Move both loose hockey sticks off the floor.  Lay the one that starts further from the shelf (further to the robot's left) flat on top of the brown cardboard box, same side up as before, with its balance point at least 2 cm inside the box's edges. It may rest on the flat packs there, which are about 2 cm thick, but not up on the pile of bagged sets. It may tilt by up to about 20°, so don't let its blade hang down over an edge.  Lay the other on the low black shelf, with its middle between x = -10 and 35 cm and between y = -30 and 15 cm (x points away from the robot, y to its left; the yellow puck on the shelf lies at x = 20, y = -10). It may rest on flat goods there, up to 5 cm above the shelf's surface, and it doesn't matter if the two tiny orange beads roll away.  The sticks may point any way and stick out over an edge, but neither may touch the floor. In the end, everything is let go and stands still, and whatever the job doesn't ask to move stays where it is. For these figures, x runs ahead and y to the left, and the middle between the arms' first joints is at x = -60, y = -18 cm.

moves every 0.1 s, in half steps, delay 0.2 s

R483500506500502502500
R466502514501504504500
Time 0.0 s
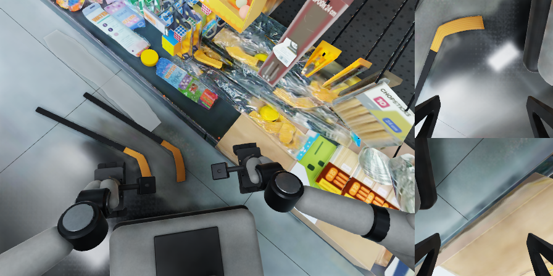C572 R553666272500600504485496599089e615581226 L465667257500600502512502401089e417579196

R444504523501508508494
R434508525501512510494
R442506523503510508500e470526540
R441508518503510510494e469528538
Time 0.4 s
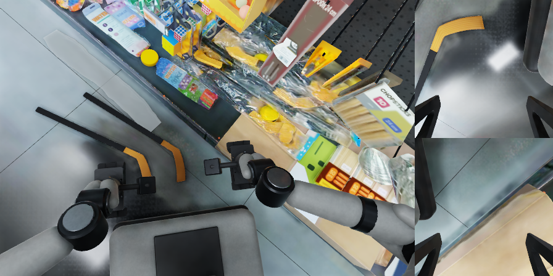C572 R546667275496600503489497599085e612585230 L465667257500600502512502401089e417579196

R440506528505516511494
R429506535506516513500
R426518522502516514495
R428520525502520516495
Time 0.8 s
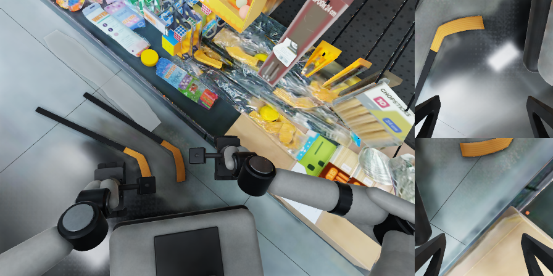C572 R534667280489599506499494600078e606593237 L465667257500600502512502401089e417579196

R432518525502520516500
R433522521502518516495e457566516
R432524523502520516495e454566514
R440520526502518514500
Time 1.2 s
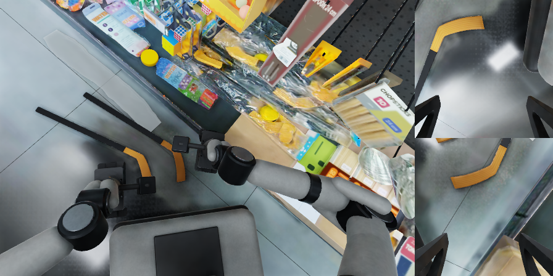C572 R520671285479597509513494599072e599607242 L465667257500600502512502401089e417579196

R440526524502518514494
R440536524502520516494
R444538525502520514500
R450544524502518514495
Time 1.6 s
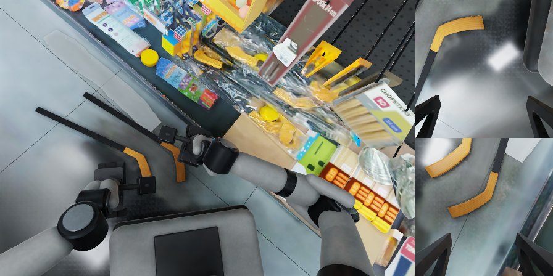C572 R508675291470594513527495596064e590620244 L465667257500600502512502401089e417579196

R452548528502518514495
R456554528502518514500e457546486
R462558525502516512500e464538485
R470560524503516510500
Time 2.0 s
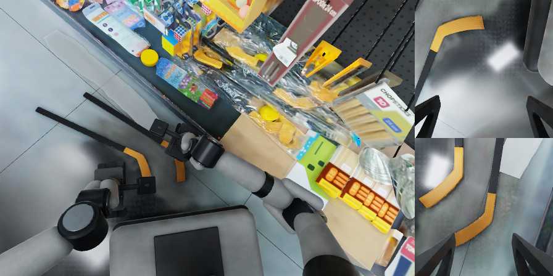C572 R497686297461590519541498591058e580634240 L465667257500600502512502401089e417579196

R476564525503514508500
R479568519501510506500
R481568520501506504500
R483566520
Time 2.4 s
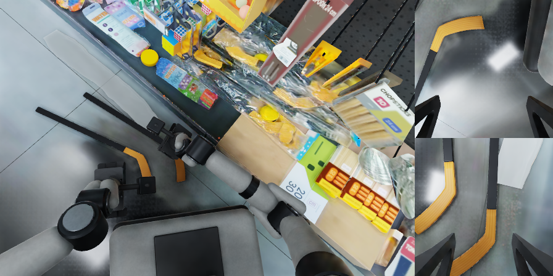C572 R492697300457587522548501588058e574639238 L465667257500600502512502401089e417579196

R486568514
R487564510
R487558504
R489542505
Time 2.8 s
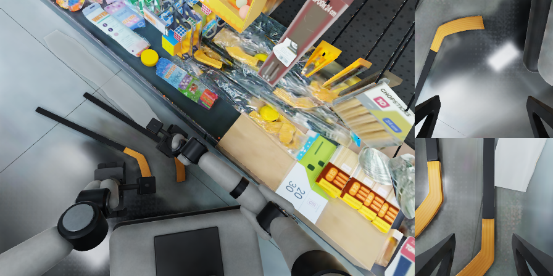C572 R490711304456587525550500587058e568642237 L465667257500600502512502401089e417579196

R492532503
R494526503
R496526499
R498524498
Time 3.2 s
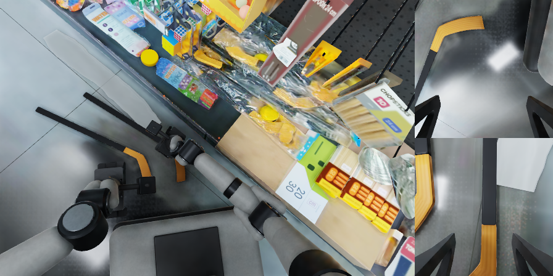C572 R489719305456587525550501587058e563643237 L465667257500600502512502401089e417579196

R496518499
R498514502
R496510499
R498510500
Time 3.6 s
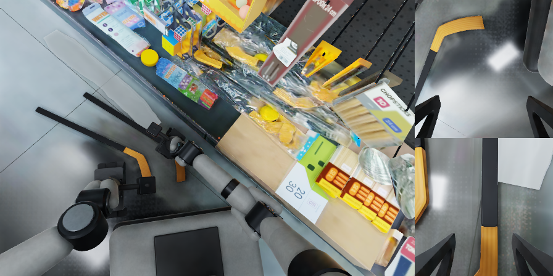C572 R489724305456587525550501587058e561643237 L465667257500600502512502401089e417579196

R498514500
R498514500
R498508498
R496502497
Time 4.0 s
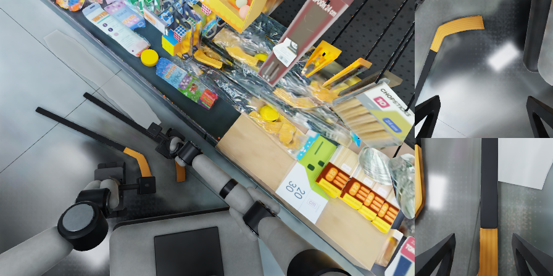C572 R489726306456587525550501587058e560643237 L465667257500600502512502401089e417579196

R498498500
hold
R501510504500502500494
R505524509500502500494
R505530507500500500494
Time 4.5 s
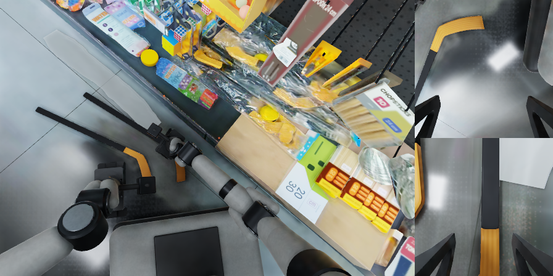C572 R488727306456586525550501586057e559643237 L465667257500600502512502401089e417579196

R502530502
R496522503 Le507480505
R494518501 Le509476507
R494510501 L499494508
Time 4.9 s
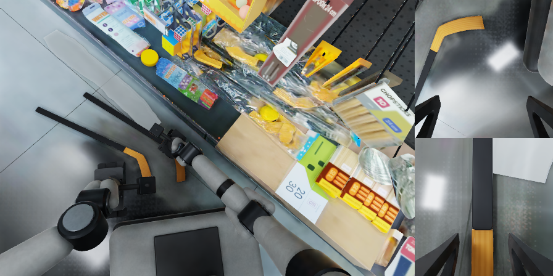C572 R490733307457587525551500586050e556643238 L465667256500600501512501401089e417579196

R496504499 L501496508
R498500500500500500460 L501504496
R498500502500500500460 L501504494
R498500502500500500464
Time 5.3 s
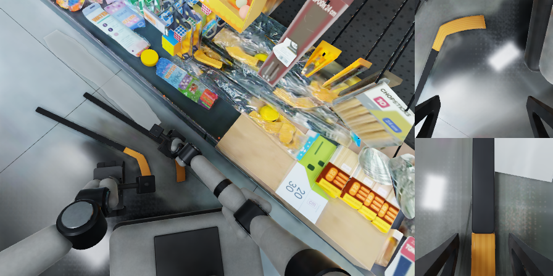C572 R489735307456586525551501586043e553642238 L464667257499600502512502401089e418577197

R498500500500500500476
R500500500500500498476
R500500500500500500476
hold
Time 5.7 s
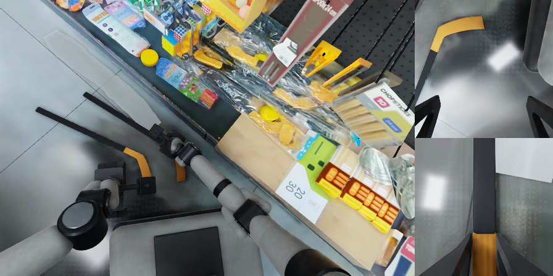C572 R489735307456586525551501586024e553642238 L465667257500600502512502401089e418576197

hold
L492510515500502500500
L486518528500506502500
R500494500 L476528545501510504491e508506527
R500486500 L477534553503516504491e510512532
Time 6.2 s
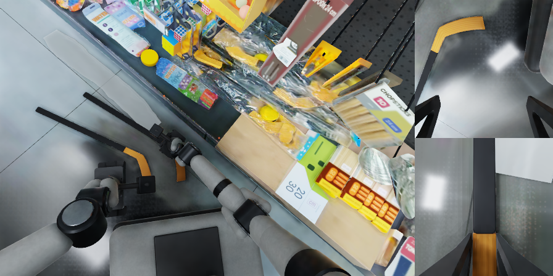C572 R489735307456586525551501586024e553642238 L464668258500600502511502401089e419577198

R500484500 L478526545503512504495
R504476503 L482528546503516504493
R508466503 L479540548501520504493
R507458507 L473548551501520506500
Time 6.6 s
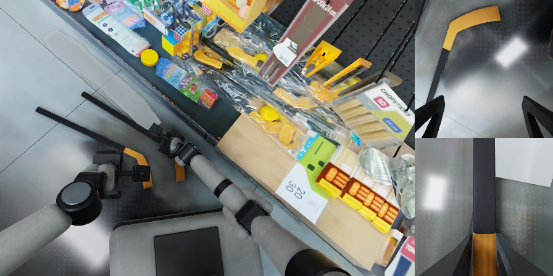C572 R488732306456586524551502586024e555643238 L459675269497600504500504400078e420580204

R509472509 L486528530501512504500
R510460515 L488530529501514504493
R510442513 L482540540501520506493
R507424521 L473552549501522508495
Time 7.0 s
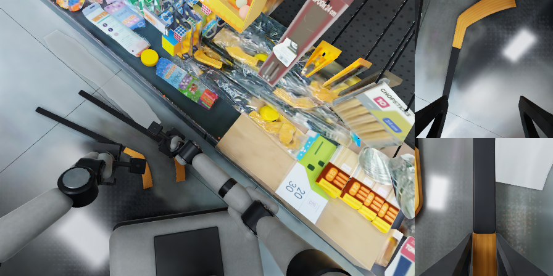C572 R489726306455586523550503586024e559643237 L455681276494600506490506401072e421584208

R508450519506500497490 L487534524499514504500
R511456520504502497490 L491536525502512502492
R516448518 L487546535503518504492
R514430528504504501490 L476560543503520506500
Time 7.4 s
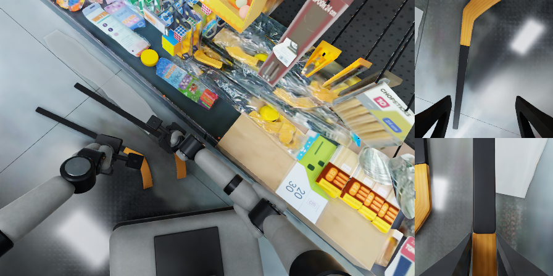C572 R489715308456586524550502586024e563641239 L451689284492599508478506403064e423589212

R506448527 L491540523499512504500
R512458530 L495540524502510502500
R520454533 L490550531503512504500
R522438545502504500490 L481566534503514504500
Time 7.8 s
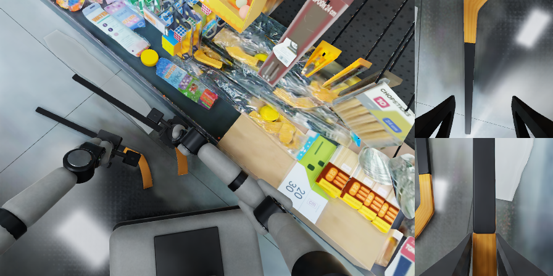C572 R490706311456586525551501586024e566638241 L447698290490599510467506406058e426596217

R511450536 L494546513500510502500
R508458529 L500548512
R512460528500502502490 L495552522
R517450539 L491560521
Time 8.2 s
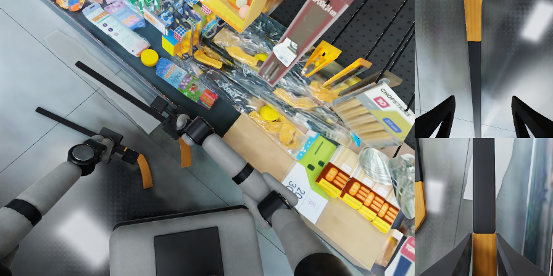C572 R493697318456586527553501585024e567635244 L444707295488599512461507408058e430603221

R518456535 L499554508
R511466524 L505542507
R510474517 L505532507
R512476518502502500490 L499528506
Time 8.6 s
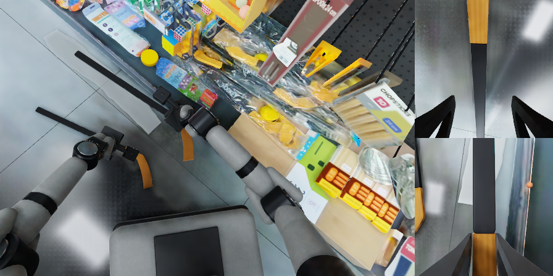C572 R495689323456585528554501584024e568631246 L443717299488599512461507408058e435611224

R512480516 L498526502
R511486512 L500522500
R507484511 L502518500
R505484511 L500514502
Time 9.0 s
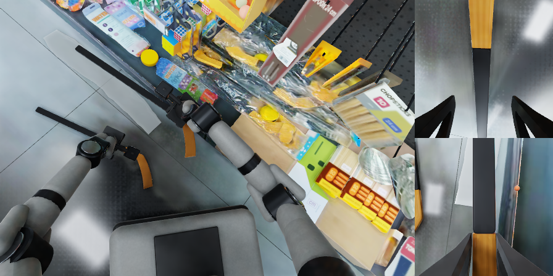C572 R496686326456585528554500584024e568629248 L442722300488598513460507408058e438614226

R505486509 L500514502
R507488509 L498514502
R507488509 L500514500
R507490509 L500512498
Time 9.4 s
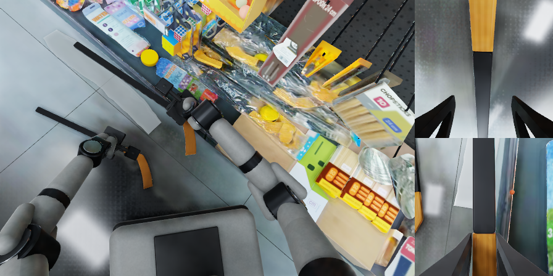C572 R496684327455585529554500584024e568628249 L442724301488598513460507408058e440616227

R505494505 L500506498
R506496503
R504498503
R504498503
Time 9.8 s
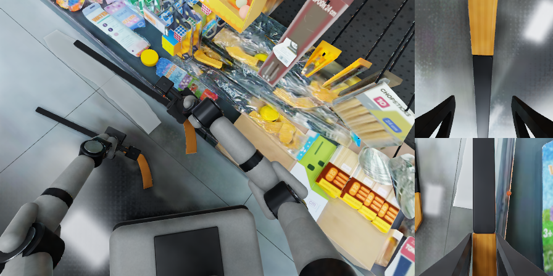C572 R497682328455585529554500584024e568627249 L442726301488599513460507409058e441617228

R504496503
R504498503
R504498503
hold
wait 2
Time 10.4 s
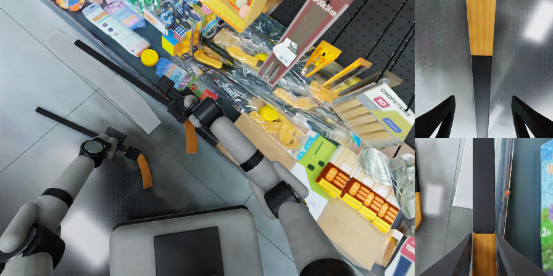C572 R497682328456585529554500584024e568627249 L442726301488598513460507409058e441617228

hold
R511500512
R519502523
R537502543
R543502554500502498490
R531498540
R523508535 L497512504500500500491
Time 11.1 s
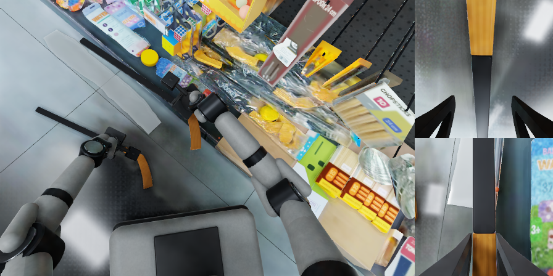C572 R503684333456585527555502584024e568624251 L442726301488598513460507409058e441618228

R517522539 L497522506500500500491
R525526536 L502522502498500500495
R510532515 L508528499
R486538502 L505532505
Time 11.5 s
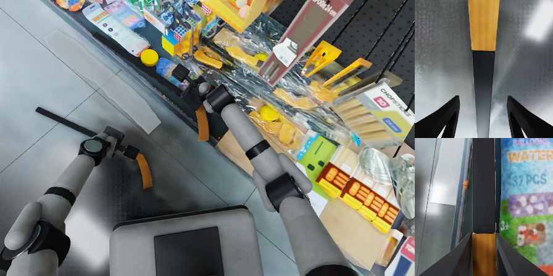C572 R510687342457586528556501583024e566620253 L441728302487598513460507408049e444619229

R478536497 L504532501
R489538494 L511528495
R493528495 L512518498
R488516496 L506510499
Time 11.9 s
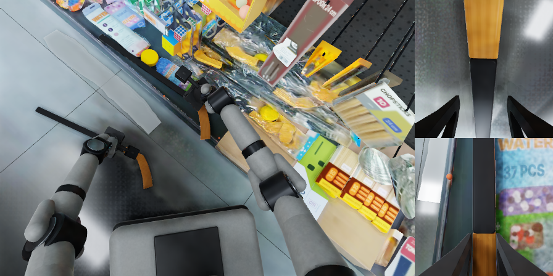C572 R511693343457586529556500583024e562620254 L440733303487598513461507408049e449623232

R488506496500498500522 L502506498500500498460
R490502497500498500522 L501504496500500498460
R492500497500498500520 L501504496500500500465
R492500499 L500502498500500500478
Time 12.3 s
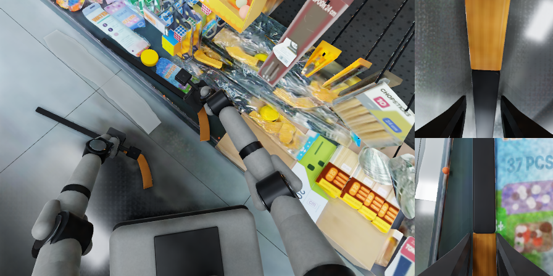C572 R511696343457586528556501583033e560620254 L441735303488598513460507408029e452624233

R492500499 L502502498500500500478
R494500499 L501502496500500500478
hold
R500492500 L499494496
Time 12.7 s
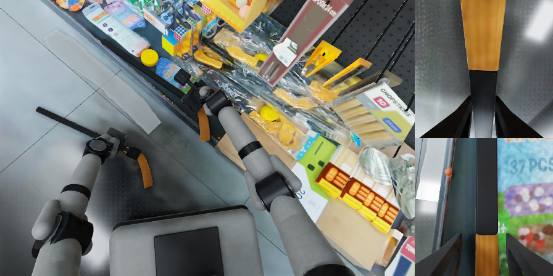C572 R510696343457586528556501583044e560620254 L441735303488598513460507409023e451624232

R500482500 L498484498
R502460498 L498456500
R508448497 L495430505
R521432483499500492500 L490394511
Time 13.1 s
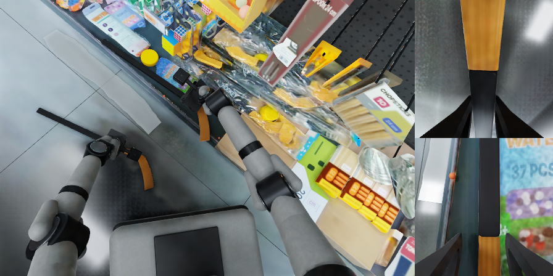C572 R509694342456586527555501584044e561620254 L443734301489599513460507409023e448622231

R531426466494498485500 L483374508
R538442461492498483500 L486386502
R542460461492498481500 L488406500
R537476452490498483500 L495420493
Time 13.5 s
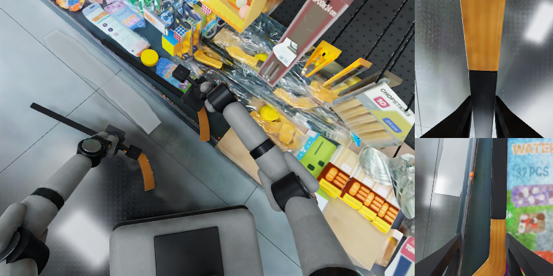C572 R511681337461589524553501585044e570617253 L445716301490599513459508409023e437610226

R525486467493498489500 L501446494
R524476473493498489500 L499442496
R527472465492498487500 L501436492
R523466463492496487500 L505430491
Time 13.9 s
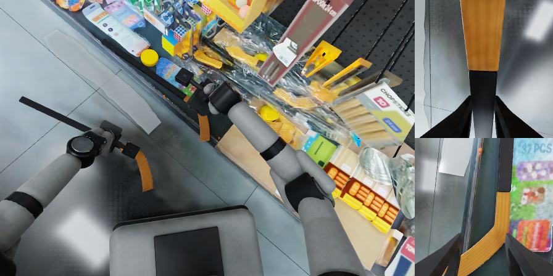C572 R517676330470593518552500585044e576613253 L445703300489598513460508409023e431600223

R522472473495498489500 L502440498
R527468465493498489500 L506430489
R535460452492498487500 L513418480
R524470469495498491500 L507438491
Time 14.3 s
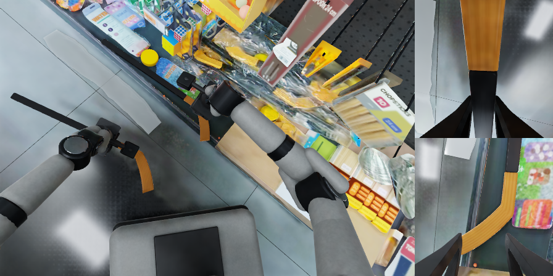C572 R521670322478597512550501587044e580607253 L447690297489599513460507409023e428591219

R513486494 L496468503
R504502497 L492496499
R504506497 L495500495
R504504497
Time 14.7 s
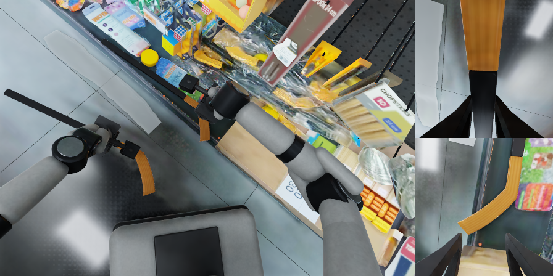C572 R524665318481598511549500587044e582604253 L448682296489598514459508409023e426586217

R503504496
R503504496
R502504498
R502504498
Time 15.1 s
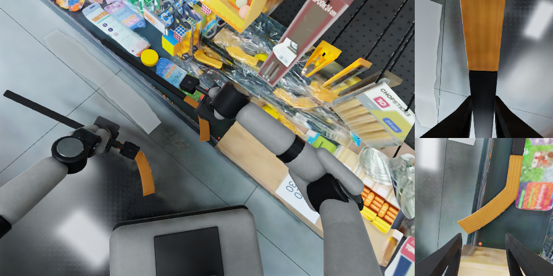C572 R524665318482598510549500587044e583604253 L448682296489598514460508409023e426586217

hold
hold
hold
hold
R516498486
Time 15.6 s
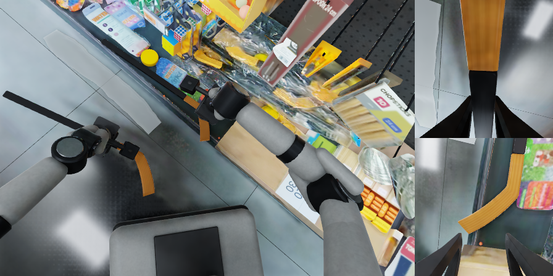C572 R524666318482598510549500587044e583604253 L448683296488598513460508409023e426586217

R532500472498498498500
R551502463499498494500 L512492500
R560500458501500492500 L522486499
R549502464501500494500 L528486500
R551504465499498494500e546476476 L538480501
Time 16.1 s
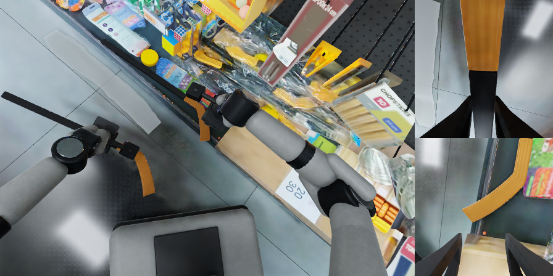C572 R530666311482598508547501588044e590603250 L448682295488598513461507408023e426585217

R557498463501496494500e548464472 L552474501
R553494469503496492500 L558474502
R554492473503498492500 L564472505
R553496463501496492500 L566472501
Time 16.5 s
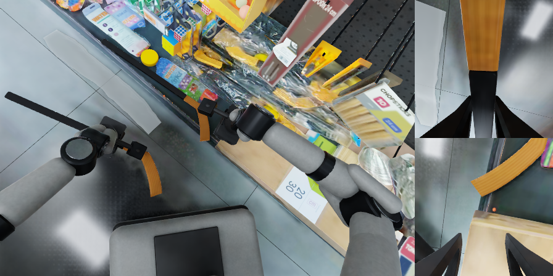C572 R541667302486599505546502589044e600599244 L456677295488598513461507408023e427584218

R551498465501496492500 L569474499
R555502465499498492500e533456468 L574474502500506498490
R554500461499496494500e531448466 L575478500
R552490471503496492500 L571480499500506498490
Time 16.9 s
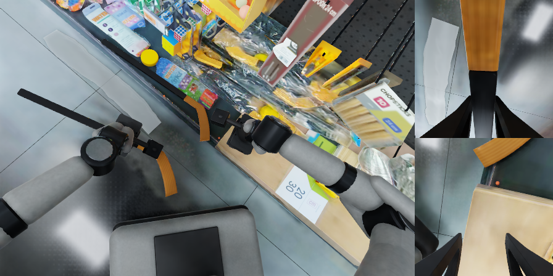C572 R549667294489599503543502590044e607595238 L466673295488598513461507408023e429583220

R554486477505496493500 L577482498500508498490
R555492467503496492500 L575484498
R555496467501496492500 L573486500
R555494469501496492500 L577486498500506498490
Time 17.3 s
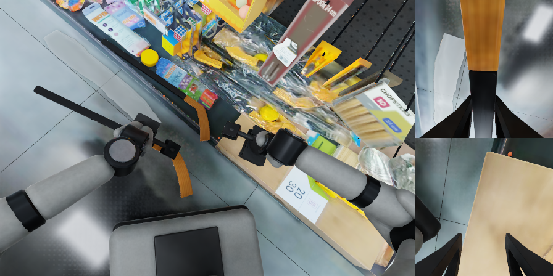C572 R559667286493600501540502591044e612586232 L478669295488598513459507409023e433583224

R553494465501496494500 L579488499500506498490
R551494467501496494500 L575490498500506498490
R553494467e510452455 L577492498500508500490
R553492465501498496500e509448451 L577492498502506500490
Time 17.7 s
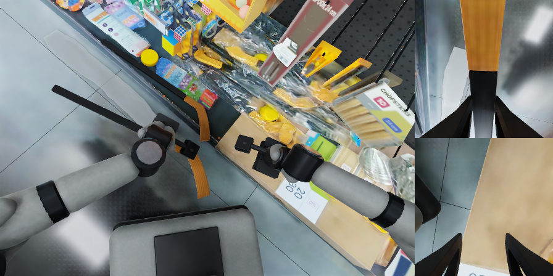C572 R569667277497600499538502592044e617579223 L492667295489599513458507410022e439584230

R554490473 L572494502
R554488477504498497500 L570494503502506500490
R553492465 L570496505
R551494463 L570496503
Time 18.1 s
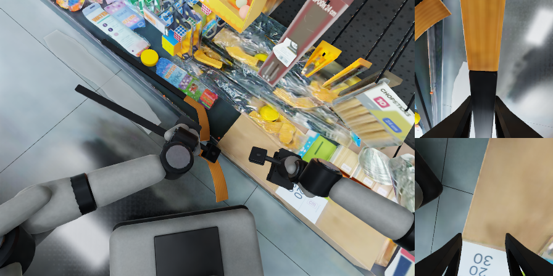C572 R579667270499600499537502593044e619571214 L506665294489599513455507411022e446585235

R553492467 L574496502502506498490
R553494465 L574500502502506500490
R553494465 L568500501
R553492467 L575500498500506500490
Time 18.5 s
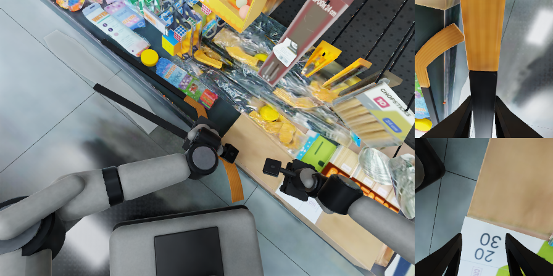C572 R591667261499600498536502593044e619563202 L520665294489598513454507412022e456587241

R551492463 L577502498
R551492465 L571500499502504498490
R551490467 L575500498502506498490
R555488463e486484440 L575502500
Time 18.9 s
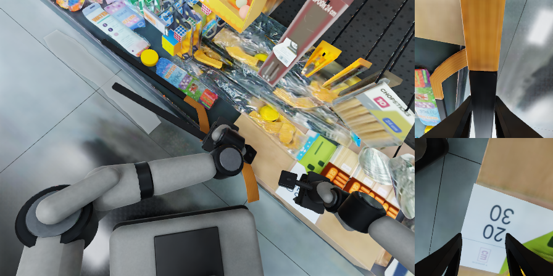C572 R599667254499600499537502593044e618558193 L532665294489599513452506413022e466589244

R553488465e486490442 L571502497
R558480477506500497500 L575502494500506498490
R557476481508498497500 L577502498
R558488461 L573502498
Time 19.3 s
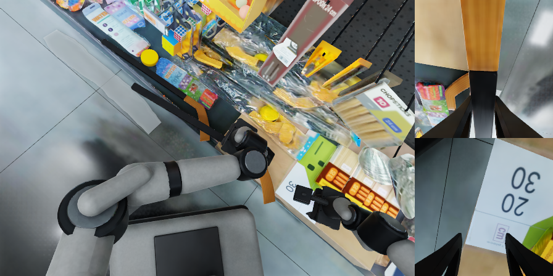C572 R608666245498600498536503593044e615554183 L545665294489598514451507413022e477591246

R553486469 L579502495500506498490
R542484475 L581504495500506498490
R539486477 L573506496
R533486478 L573516494e575506486
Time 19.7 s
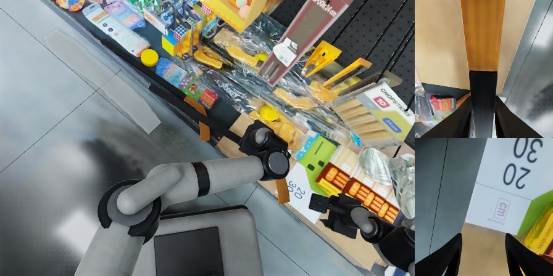C572 R617663239498600500536501593044e612551175 L558666294489598514450507414022e489593246

R526486483 L573528494e580512478
R519490491 L557524494
R513494496 L548528490502506498490
R504498501 L537540497
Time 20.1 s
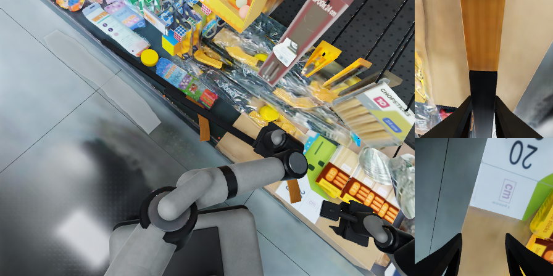C572 R623661235499600500537501593044e609550171 L569670294489599513450506414022e502595244

R504498503 L527546498
R504498503 L521536497
R504498503 L517520496
R504498503 L512512498e500522498
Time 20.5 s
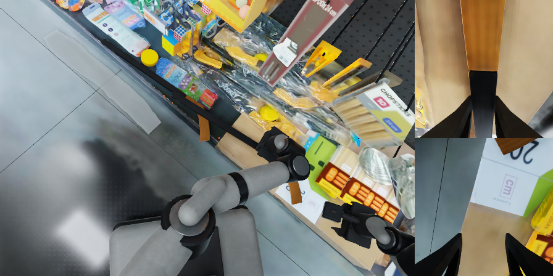C572 R623660235499600500537500593044e609550170 L574679294489598514449506414022e510599240

L510504501500502498524e498518500
L508504497498502498524
L506502497500502498522
L504500499500502498505
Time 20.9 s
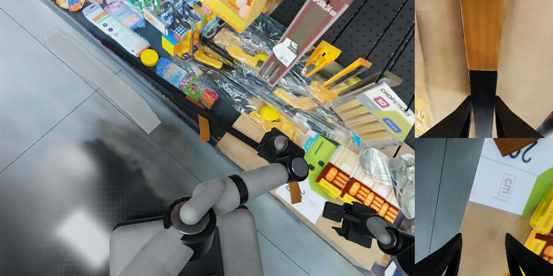C572 R624660235499600500537500593044e609550170 L575680294489598514449507414032e510602240

L504498499
hold
L504498501
L504484501
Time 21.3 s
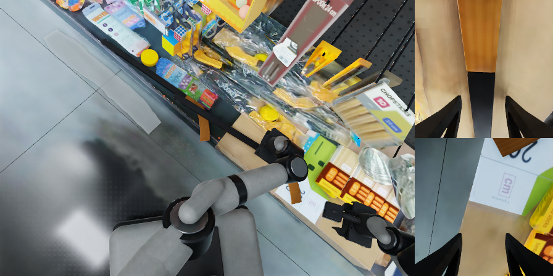C572 R624660235499600500536500593044e609550170 L575680293490599514449507415045e510602240

L502468500
L498444498
L494436497
L490442499
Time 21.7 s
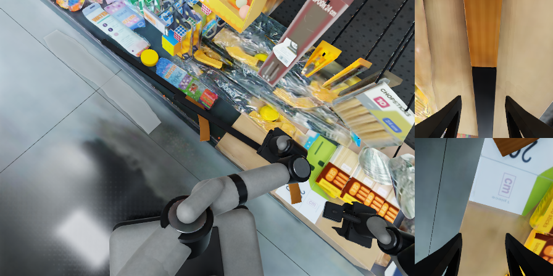C572 R624660235499600500536500593044e609550170 L576675293491599514448507415045e508600241

L490466499
L490474497
L491474495
L495472495
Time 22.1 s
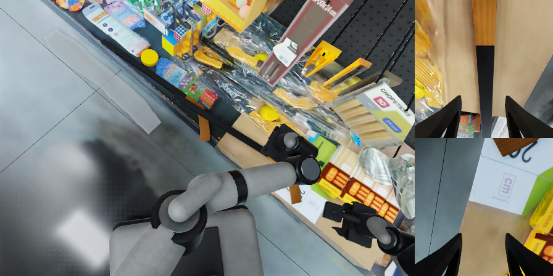C572 R624660235499600500536500593044e609550170 L575666293491598515447508415045e505596243

L495478495
L495484495e498476502
L494486497e500474500
L496486501
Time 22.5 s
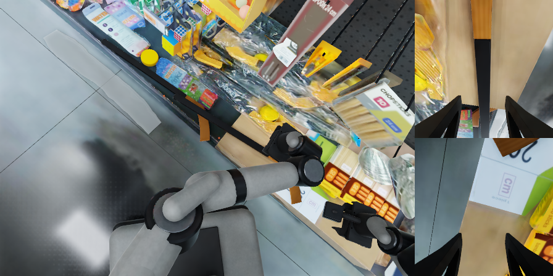C572 R624660235499600500536500593044e609550170 L575661291491599513448506415045e504593244

L494488501
L496490497
L496488497
L499492496
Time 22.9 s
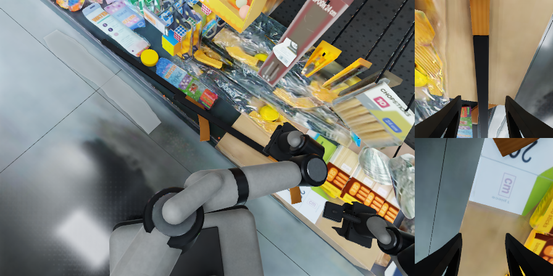C572 R624660235499600500536500593044e609550170 L574659291490598515448507415045e503590244

L497496496e502486498
L497500496e504486499
L497498504
hold
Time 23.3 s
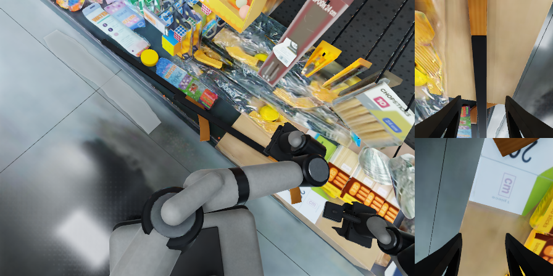C572 R624660235499600500536500593044e609550170 L574658290491599514448507415045e503589244

L498502502
hold
hold
hold
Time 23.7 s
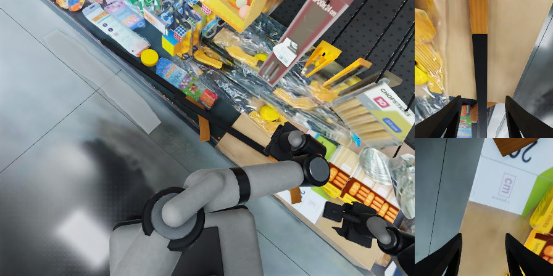C572 R624660235499600500536500593044e609550170 L574658291490599514448507415045e503588244

hold
hold
hold
hold
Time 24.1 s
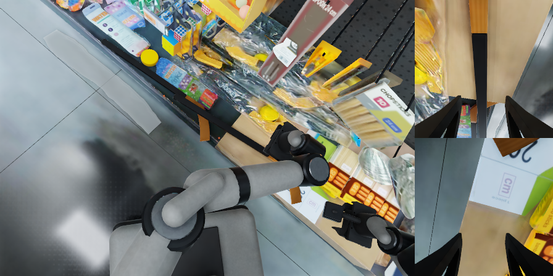C572 R624660235499600500536500593044e609550170 L574658291490599514448507415045e503588244

hold
hold
hold
hold
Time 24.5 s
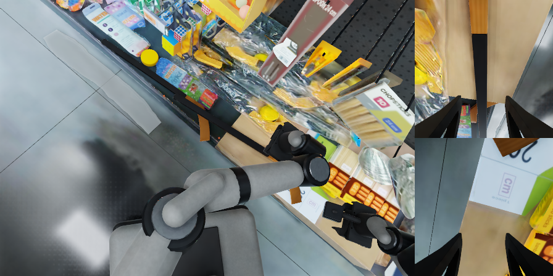C572 R624660235499600500536500593044e609550170 L574658291490599514448507415045e503587244

hold
hold
hold
hold
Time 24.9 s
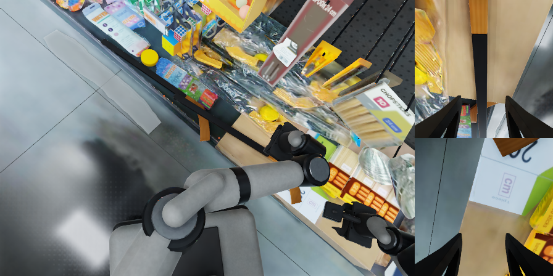C572 R624660235499600500536500593044e609550170 L574658291490599514448507415045e503587244

done
